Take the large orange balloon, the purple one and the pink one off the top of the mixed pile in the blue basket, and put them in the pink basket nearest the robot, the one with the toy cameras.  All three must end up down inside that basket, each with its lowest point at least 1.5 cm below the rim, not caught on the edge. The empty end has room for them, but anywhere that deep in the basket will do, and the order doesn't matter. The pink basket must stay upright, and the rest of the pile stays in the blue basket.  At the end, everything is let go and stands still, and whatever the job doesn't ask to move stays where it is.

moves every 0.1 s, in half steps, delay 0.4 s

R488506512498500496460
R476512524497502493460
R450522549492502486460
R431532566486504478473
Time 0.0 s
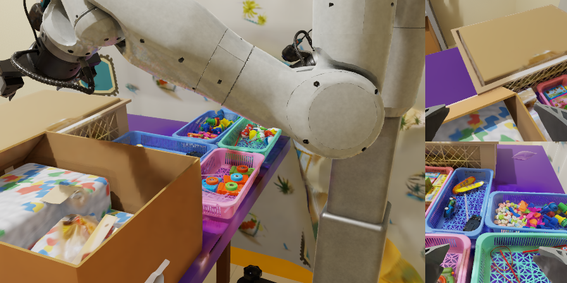C521 R528572504422557526533502594079e645506462 L425544419442560555570503571079e535537375

R409530585483506472486
R400532589479508468500
R394534591478508466500
R395538589478508466500
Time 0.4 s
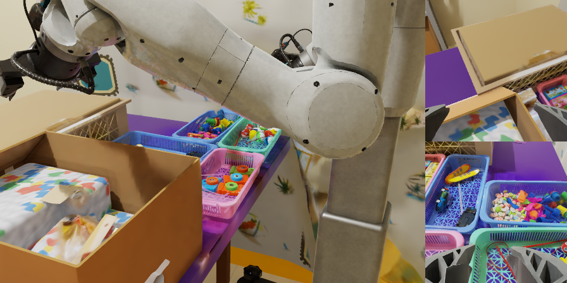C521 R521579511431569523535505593024e635517469 L425544419442560555570503571079e535537375

R411560586481504458500e355460729
R412572597481504454500e329446695
R432560592490504463500e352450634
R451532581502504479500e397460573
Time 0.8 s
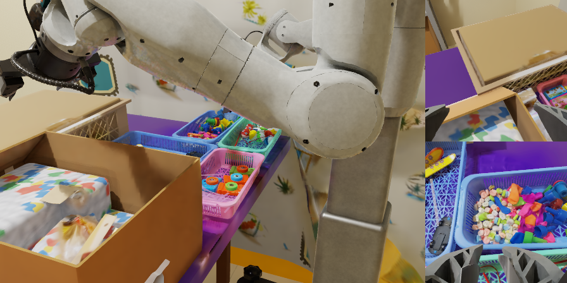C521 R504587523447584512542514590020e610529490 L425544419442560555570503571079e535537375

R474512536501502493500
R490502507
hold
hold
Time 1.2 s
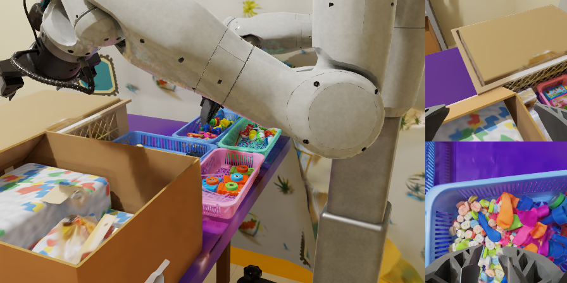C521 R491599535467594504546512588020e590524515 L425544419442560555570503571079e535537375

hold
R488506503
R474510511502500499500
R463524521
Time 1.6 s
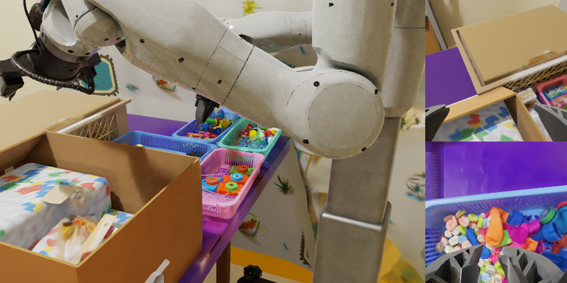C521 R490599536468594504547512588020e584522518 L425544419442560555570503571079e535537375

R459536521e444478516
R478532514e463478519
R494522511
R501516506
R500512504
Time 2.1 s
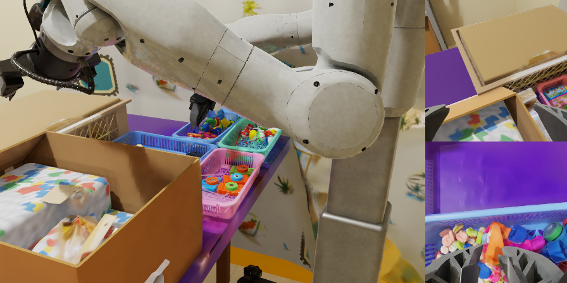C521 R484604538467594504547512588020e579521518 L425544419442560555570503571079e535537375

R498506501
Re498492510
R498500501502502499480e500492509
R501498508504502498480
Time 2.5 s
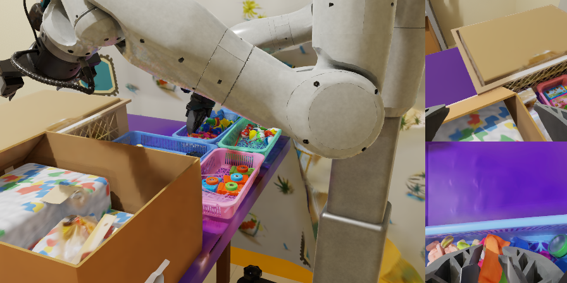C521 R483608540468595505547511588020e575519520 L425544419442560555570503571079e535537375

R500498504501500502488
R499498503501500502488
R502500504502500499488
hold
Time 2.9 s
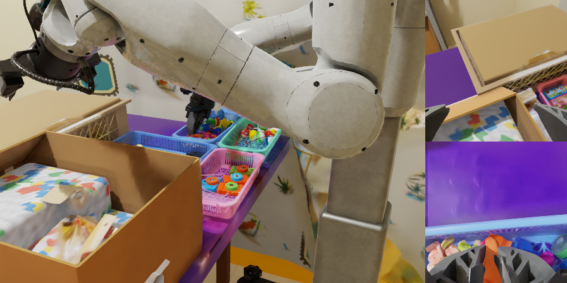C521 R483608540469595505547511587012e574518521 L425544419442560555570503571079e535537375

hold
hold
hold
R500480500
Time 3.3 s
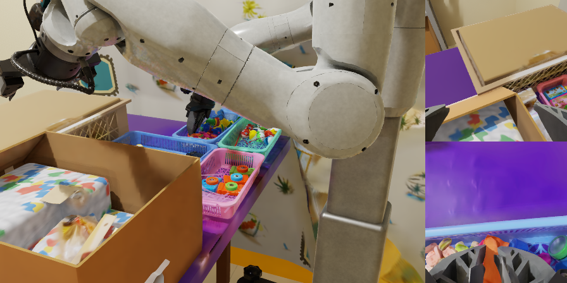C521 R483608540468595506547510588012e575518521 L425544419442560555570503571079e535537375

R500460500
R501430482
R505412463501496502490
R508436415501486502490e537492514
R516470383503482501490e530496508
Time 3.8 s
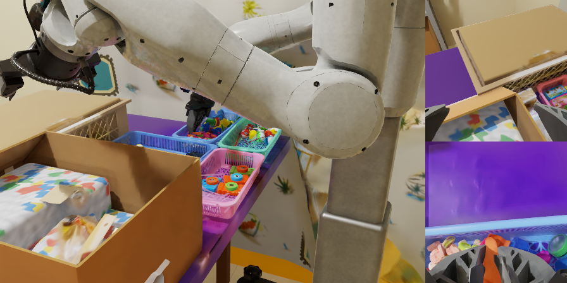C521 R483604540469595506547510588012e576518522 L425544419442560555570503571079e535537375

R524496364505476498490
R523502360504476498490
R520506355502474499490
R518506356502472499490e490510487
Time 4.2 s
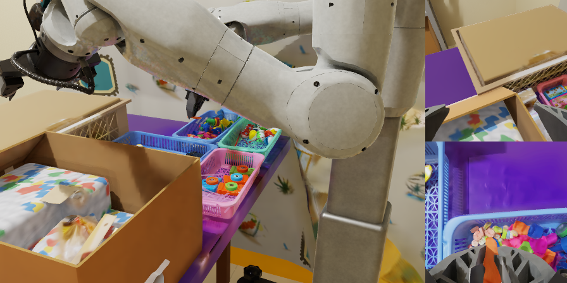C521 R485592525468595505542509591012e581519522 L425544419442560555570503571079e535537375

R519506358504472498490e480506489
R517502363506472499490
R516500359504474500490
R518502356502476499490
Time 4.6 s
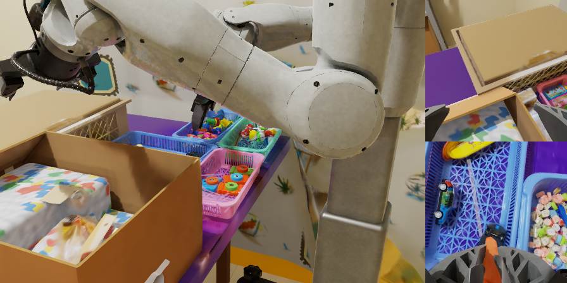C521 R489593498468595503525506597012e583522518 L425544419442560555570503571079e535537375

R519504362501480497490e460518461
R518504369502482499490e457514462
R510500410503486501490
R509502437500492500490
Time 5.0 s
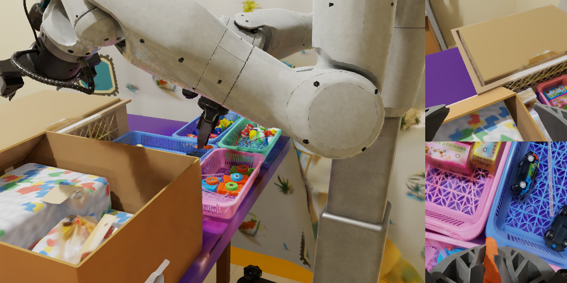C521 R492593471469595502508501600012e578525512 L425544419442560555570503571079e535537375

R503502472
R501502488e490496502
Re493494508
R500500504
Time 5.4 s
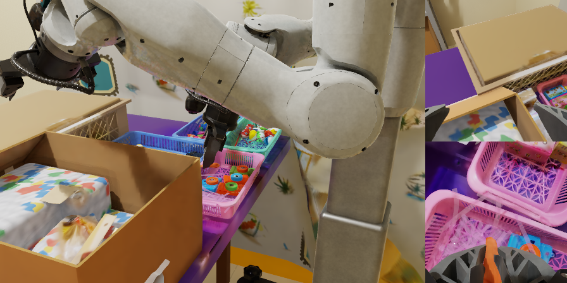C521 R495593452469595500499500600012e572528506 L425544419442560555570503571079e535537375

hold
hold
hold
hold
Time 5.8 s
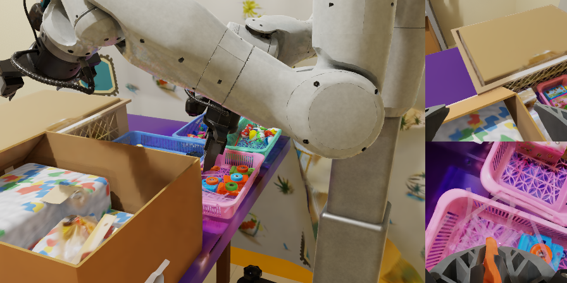C521 R495594450469595500498500600012e570528505 L425544419442560555570503571079e535537375

R493516485
R487530471
R490558472
R492578482
R500568496
R501546497
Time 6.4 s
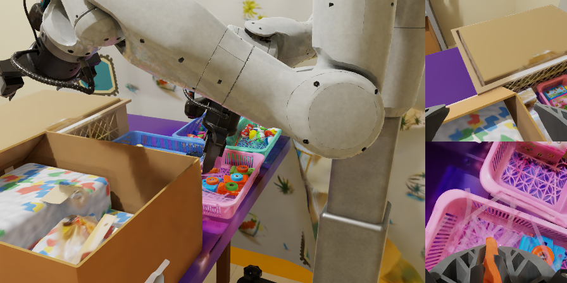C521 R494597448469595500499500600012e569529503 L425544419442560555570503571079e535537375

R499522498500500500514
R499506498500500500511
R497498499500500500508
hold
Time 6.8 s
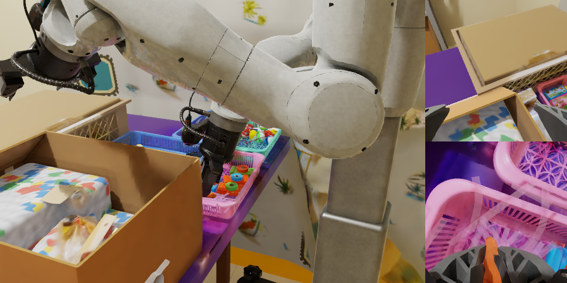C521 R493609446469595500499500600012e567530500 L425544419442560555570503571079e535537375

hold
hold
hold
hold
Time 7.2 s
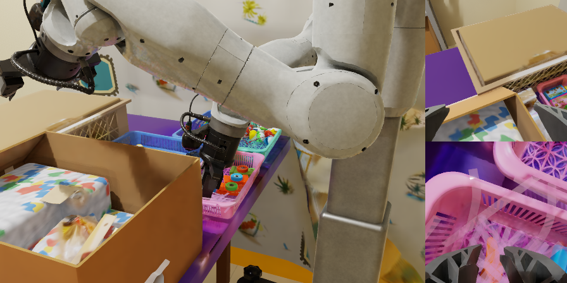C521 R494610446469595500499500600023e567530499 L425544419442560555570503571079e535537375

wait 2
R500484500
R500466500
R499430507
R500406520498504501500
R497426563497510503509
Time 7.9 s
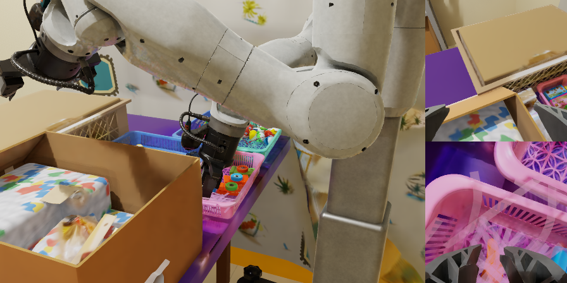C521 R493609446470595500499500600023e567530500 L425544419442560555570503571079e535537375

R498458604499514503509
R503486633500518500505
R500492632499520503500e534458575
R502498635501524502500e536456570
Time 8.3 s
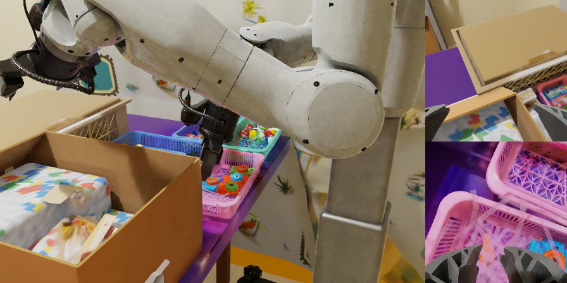C521 R493594450469595499501501600026e570528505 L425544419442560555570503571079e535537375

R500498636501524502500
R501498633498526501500
R503500639500528500500
R501500638500526500500
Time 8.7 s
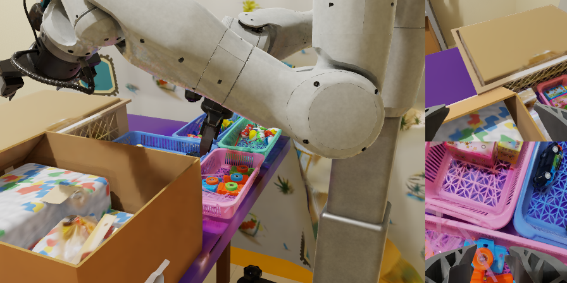C521 R494592477469595503516502599031e577521518 L425544419442560555570503571079e535537375

R502500637498526501500
R502502637500524500500
R502506637500522500500
R503518624500518500500
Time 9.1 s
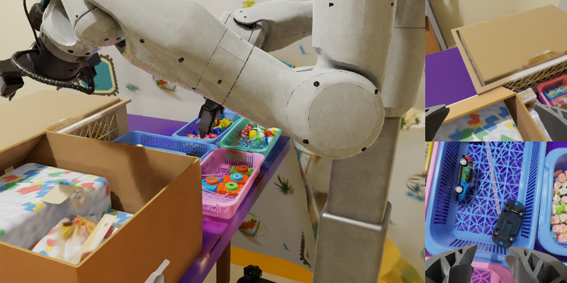C521 R494592502470595507533504594031e583514526 L425544419442560555570503571079e535537375

R503528619503516501500
R505530583502512499500
R506524557502508499500
R501512522
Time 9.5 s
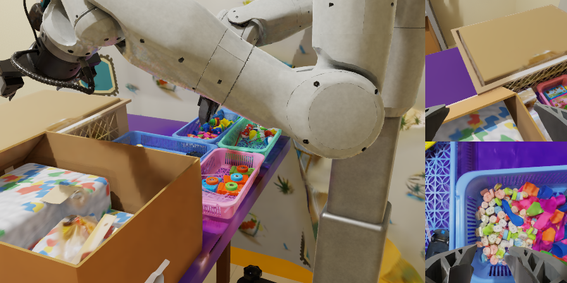C521 R494594528471595510547505588031e586510531 L425544419442560555570503571079e535537375

R501506506
hold
hold
hold
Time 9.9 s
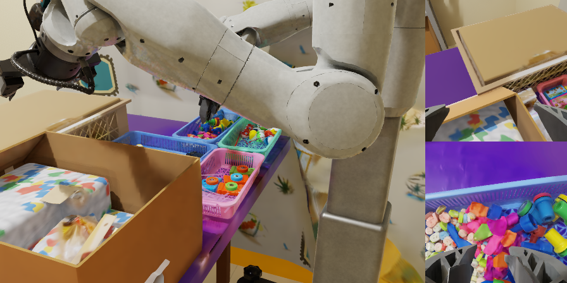C521 R494599541472595513552504585031e585509531 L425544419442560555570503571079e535537375

hold
R489508505
R477514512
R470530516
R469542518
R483538510
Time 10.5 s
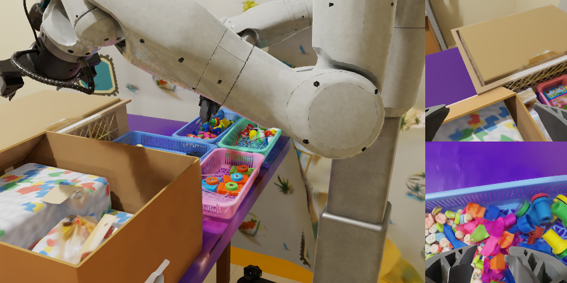C521 R493600541471595513552504586031e583509531 L425544419442560555570503571079e535537375

R495524504
R501516502
R500512500
R500506500
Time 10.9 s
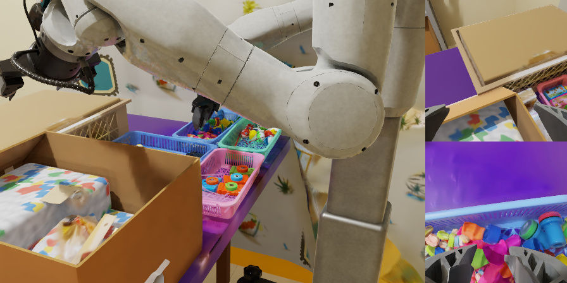C521 R488606544471595513552504586031e578511529 L425544419442560555570503571079e535537375

hold
R501502502500500500469
R501502502500500500469
R500500500500500500477
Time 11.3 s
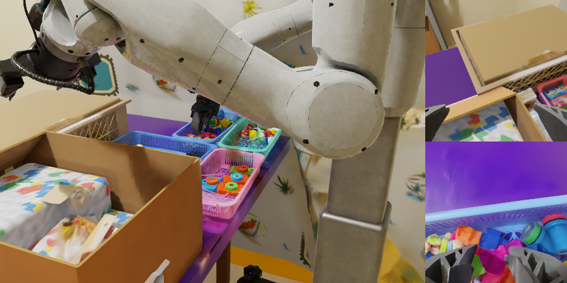C521 R488609544471595513552504586031e576512528 L425544419442560555570503571079e535537375

R500500500500500500477
R500500500500500500477
hold
hold
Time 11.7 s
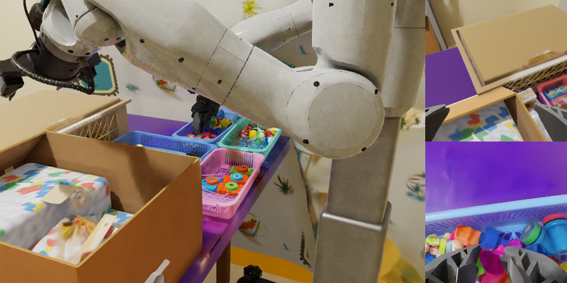C521 R488609544471595513552504586023e576511528 L425544419442560555570503571079e535537375

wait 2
R500480500
R500460500
R501428487500496500490
R504406470500494500490
R504430421501486502490
R509466384501480502490
R516496359499476498490
R515504362501476497490
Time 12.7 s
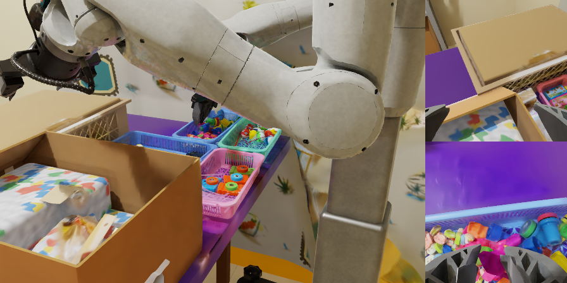C521 R488596541472595512550504586023e580510530 L425544419442560555570503571079e535537375

R512506356500472500490
R512506356500470500490
R515506357501472497490
R514504356499470498490
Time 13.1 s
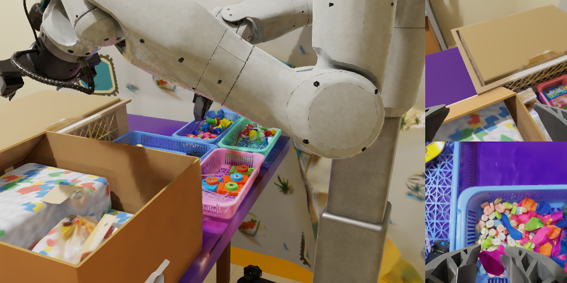C521 R490592517470595510537502593023e582512529 L425544419442560555570503571079e535537375

R513504358500472500490e468524468
R514506360502474499490e461526463
R512504365502476499490
R511502372500480500490
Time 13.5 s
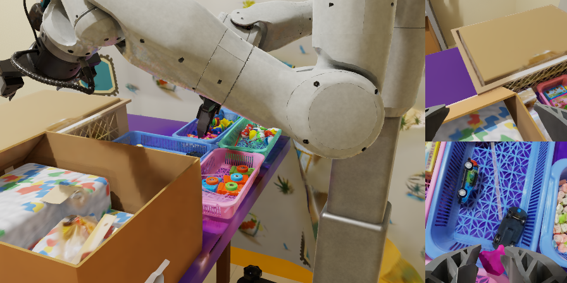C521 R492593489469595504517501598023e579517523 L425544419442560555570503571079e535537375

R510502406497488499490
R508504435499494498490
R504504474
R503502488e492496501
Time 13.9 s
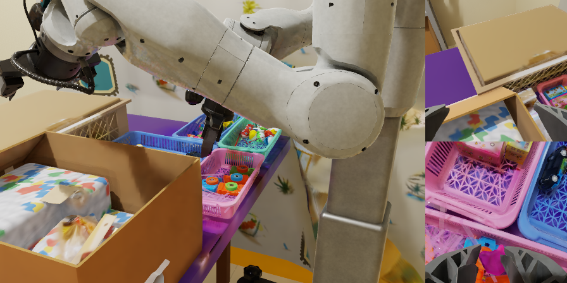C521 R494593463469595501502499600023e572523515 L425544419442560555570503571079e535537375

Re494494507
R500502504
R502502505
R502502505
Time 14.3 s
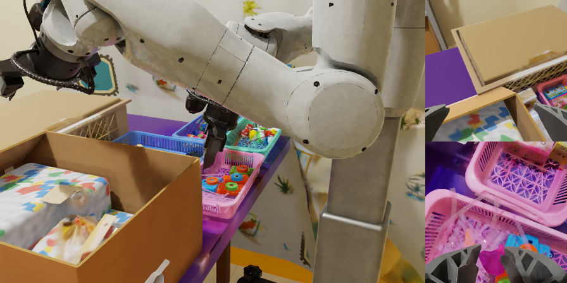C521 R495593454469595499499500600023e569525510 L425544419442560555570503571079e535537375

hold
hold
hold
R501516487
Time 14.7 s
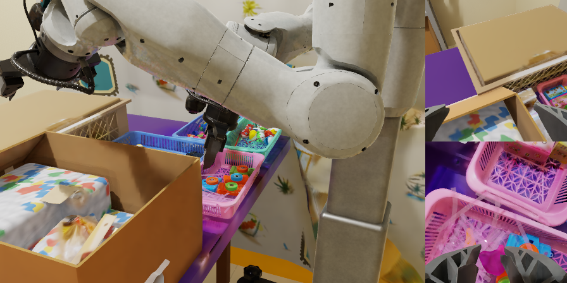C521 R495594454469595500499500600023e569525510 L425544419442560555570503571079e535537375

R501532473
R505558472
R504576480
R505564491
R504542494
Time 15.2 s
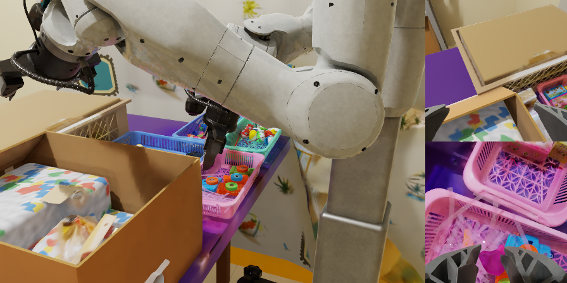C521 R495597453469595500499499600023e568525509 L425544419442560555570503571079e535537375

R498518496498498501514
R501506497500498500511
R500500500500500500509
hold
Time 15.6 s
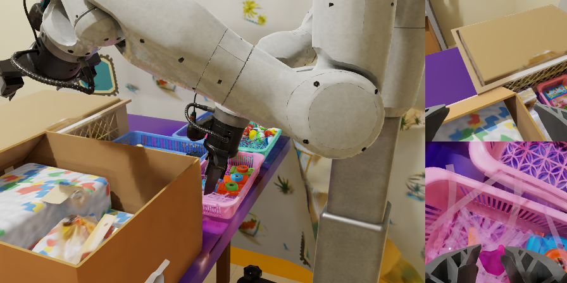C521 R495608450469595500499500600023e568527505 L425544419442560555570503571079e535537375

hold
hold
hold
hold
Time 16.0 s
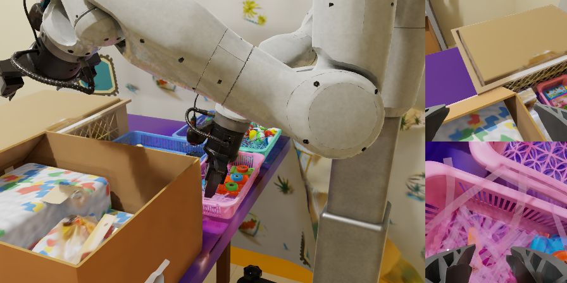C521 R496609450469595500499500600033e567527505 L425544419442560555570503571079e535537375

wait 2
R498482501
R500464500
R498430514501504502500
R499408527501508502500
R496430570501520502485
R496462609499530503485
R502488635503538501491
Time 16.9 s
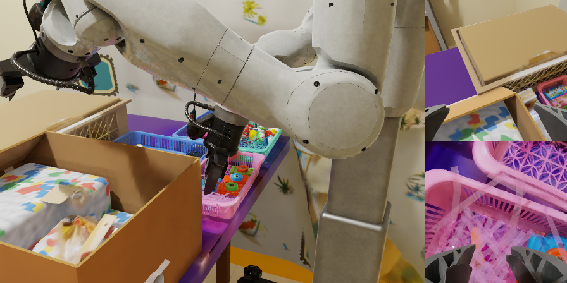C521 R496602451470595500500500600034e569526508 L425544419442560555570503571079e535537375

R505496634502542499500
R507500633500544500500
R504500636500546500500
R505502634502548499500e535488519
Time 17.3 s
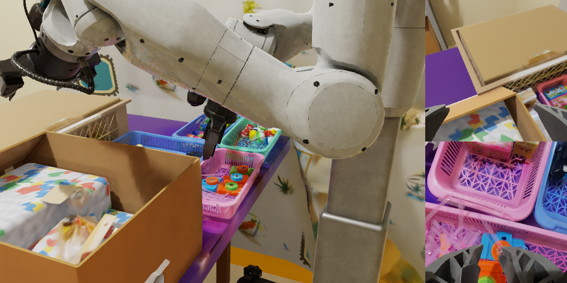C521 R495592470469595506519500598019e575523515 L425544419442560555570503571079e535537375

R504502636502548499500e528490514
R507506633499546498500
R507508637502544499500
R506520625502536499500
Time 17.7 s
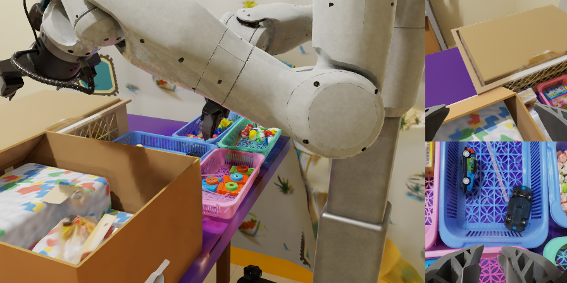C521 R496592496473595515550501586019e582519522 L425544419442560555570503571079e535537375

R504530617502530499500
R505530583502520499500
R505526555502512499500
R503516525
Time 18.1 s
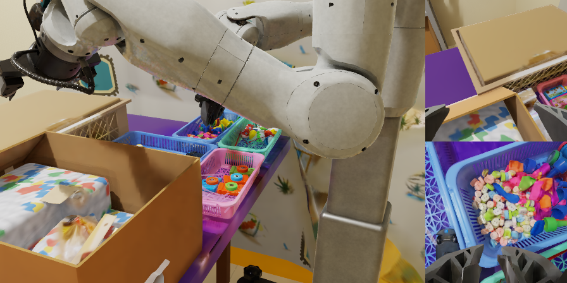C521 R496594522479595522573501568019e585516524 L425544419442560555570503571079e535537375

R501504508
hold
hold
hold
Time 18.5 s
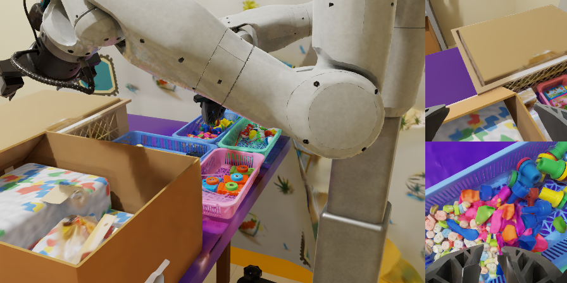C521 R497599535482595525580500560019e584516525 L425544419442560555570503571079e535537375

hold
R493508508501502497500
R484518518504504494500
R481534526506504493500
R481546526506506493500
R489538514502504495500
R495526502
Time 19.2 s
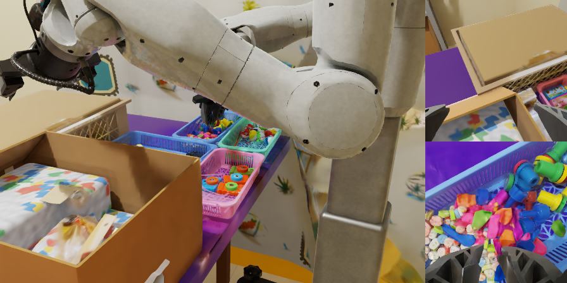C521 R496600536483595526581498559019e581516524 L425544419442560555570503571079e535537375

R500516500
R502514499
R502508499
R502504499
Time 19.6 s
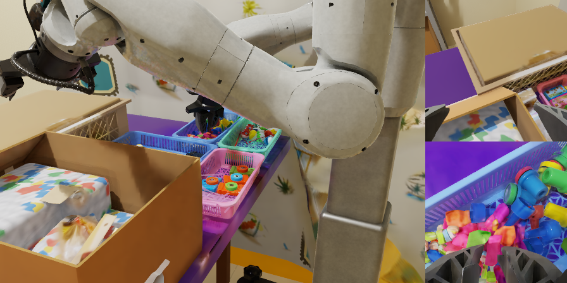C521 R493607540487595529582495557019e575518521 L425544419442560555570503571079e535537375

R502504499500500500482
R502504499500500500482
R502502499499500498489
R502502499499500498489
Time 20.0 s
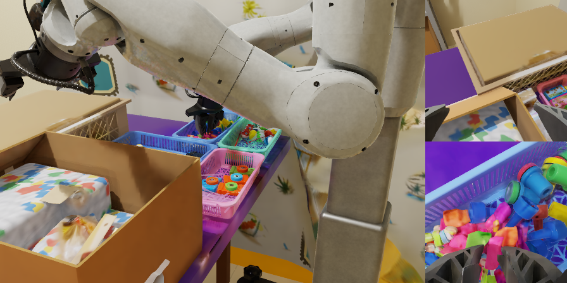C521 R493609540487595528582494557019e574518521 L425544419442560555570503571079e535537375

R502502499500500500489
hold
hold
hold
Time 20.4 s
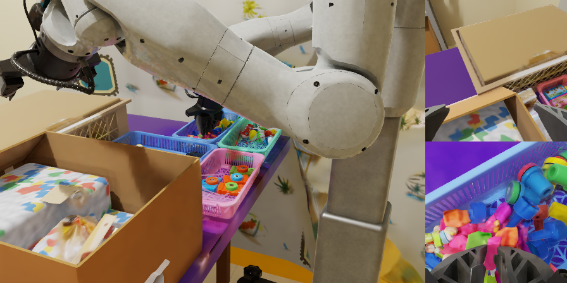C521 R493609540487595528582494557011e574518521 L425544419442560555570503571079e535537375

hold
R502482499
R502462499
R498426490500494500490
R497402475501490502490
R498424428500478504490
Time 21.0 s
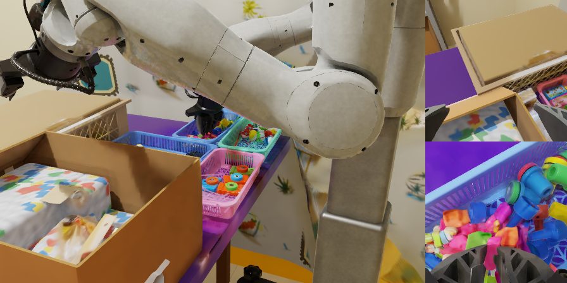C521 R494608539487595528582494557011e575518522 L425544419442560555570503571079e535537375

R505458388499468503490
R514490364498460501490
R514498364499456503490
R515502364496452502490
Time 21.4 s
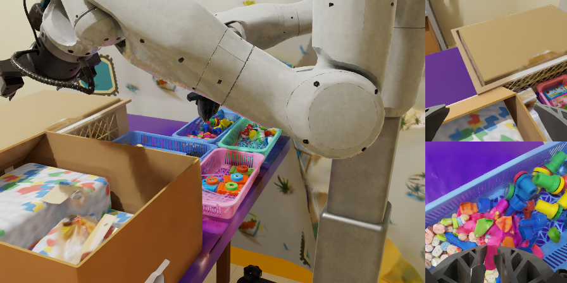C521 R494593532485595527577494563011e579516524 L425544419442560555570503571079e535537375

R512502361495450502490
R510502362496452502490
R512502361496452502490
R512500361496454502490
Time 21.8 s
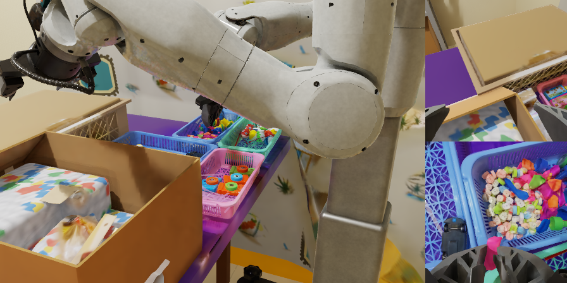C521 R497592505477595520554495584011e582518522 L425544419442560555570503571079e535537375

R512500361496456502490e482528460
R511500368497462503490e479530454
R511500372496468502490
R507498407498480501490
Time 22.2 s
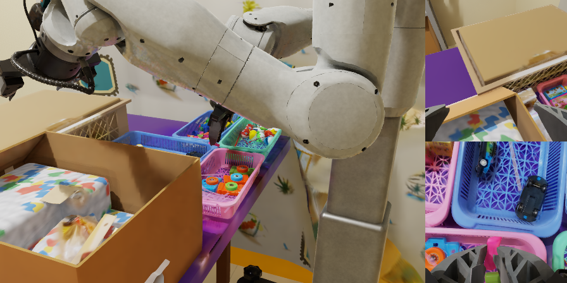C521 R500593478472595509523498597011e581522517 L425544419442560555570503571079e535537375

R502498440499490503490
R499500474
R499500492
R495498502e491496504
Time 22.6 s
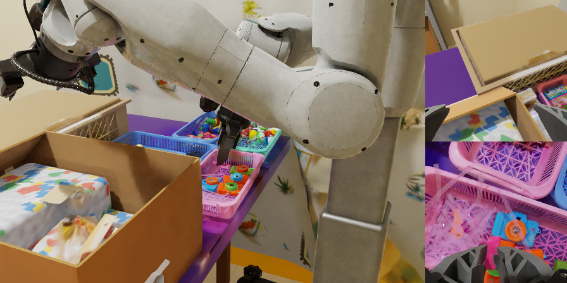C521 R503594454470595500500500600011e577527510 L425544419442560555570503571079e535537375

R495498502e491496504
R494498505
R494498507
R495498504
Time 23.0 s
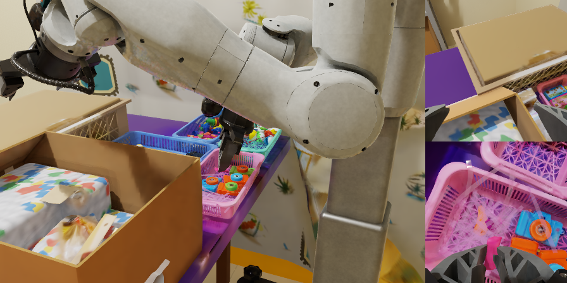C521 R503594450469595499499500600011e575528508 L425544419442560555570503571079e535537375

R497498503
hold
hold
hold
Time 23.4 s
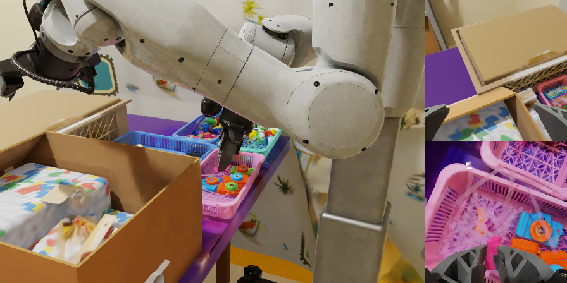C521 R503594450469595500499500600011e575528508 L425544419442560555570503571079e535537375

hold
hold
R502516486
R503530472
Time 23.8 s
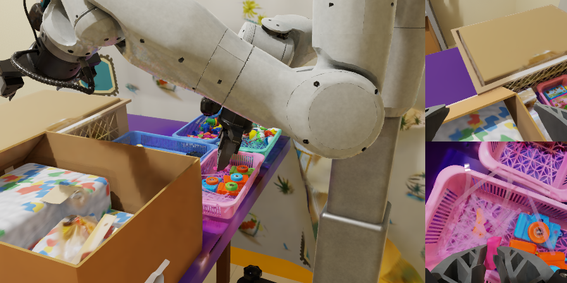C521 R503594451469595500499500600011e575528508 L425544419442560555570503571079e535537375

R506558469
R504576479
R505566491
R505542496
R502520495499498498514
R502506495499498498511
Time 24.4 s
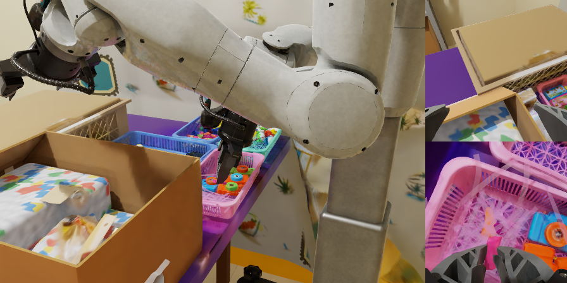C521 R502604447468595500499500600011e574529505 L425544419442560555570503571079e535537375

R500500496500500500508
hold
R498500496
R498500496
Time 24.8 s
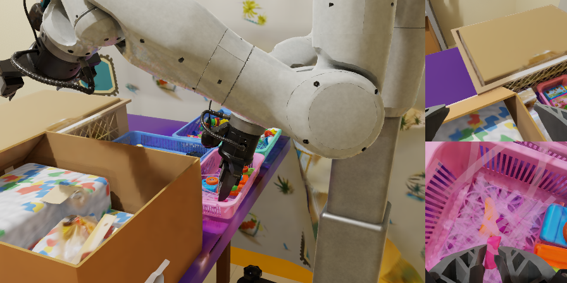C521 R503609446469595500499500600021e573530503 L425544419442560555570503571079e535537375

hold
hold
hold
hold
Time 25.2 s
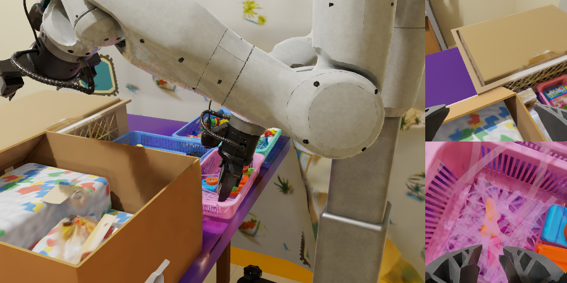C521 R503609446469595500499499600021e573530503 L425544419442560555570503571079e535537375

R500486500
R500470500
R502440499
R503420501
R506410499
R512412501
R511434500
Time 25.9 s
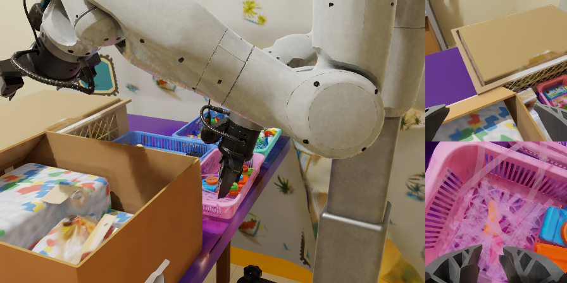C521 R503603446470595501499499600021e573529504 L425544419442560555570503571079e535537375

R509454500
R505478502
R501492502e492492512
Re492492510
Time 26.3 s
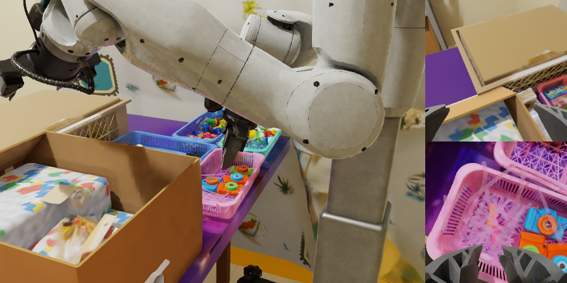C521 R505587446469595500499500600021e574529506 L425544419442560555570503571079e535537375

hold
hold
hold
hold
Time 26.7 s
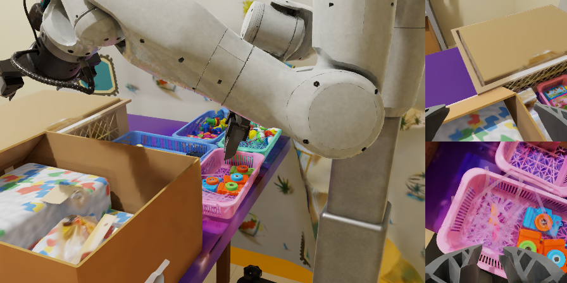C521 R506584446469595500499500600021e574528506 L425544419442560555570503571079e535537375

hold
hold
hold
hold
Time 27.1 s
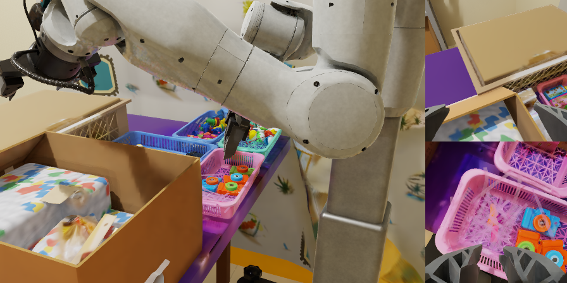C521 R506584446469595500499500600021e574528507 L425544419442560555570503571079e535537375

hold
hold
hold
hold
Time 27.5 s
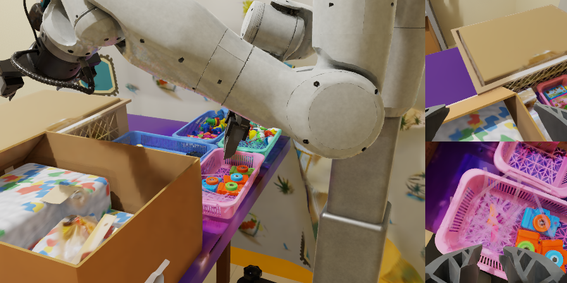C521 R506584446469595500499500600021e574528507 L425544419442560555570503571079e535537375

hold
hold
hold
hold
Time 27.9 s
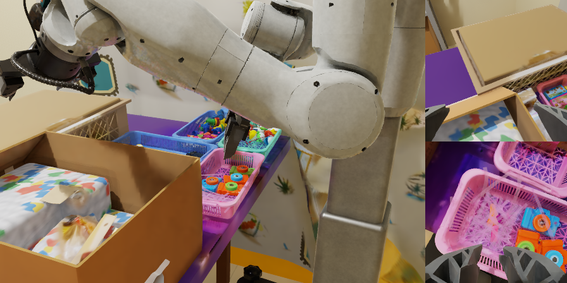C521 R506584446469595500499500600021e574528507 L425544419442560555570503571079e535537375

done
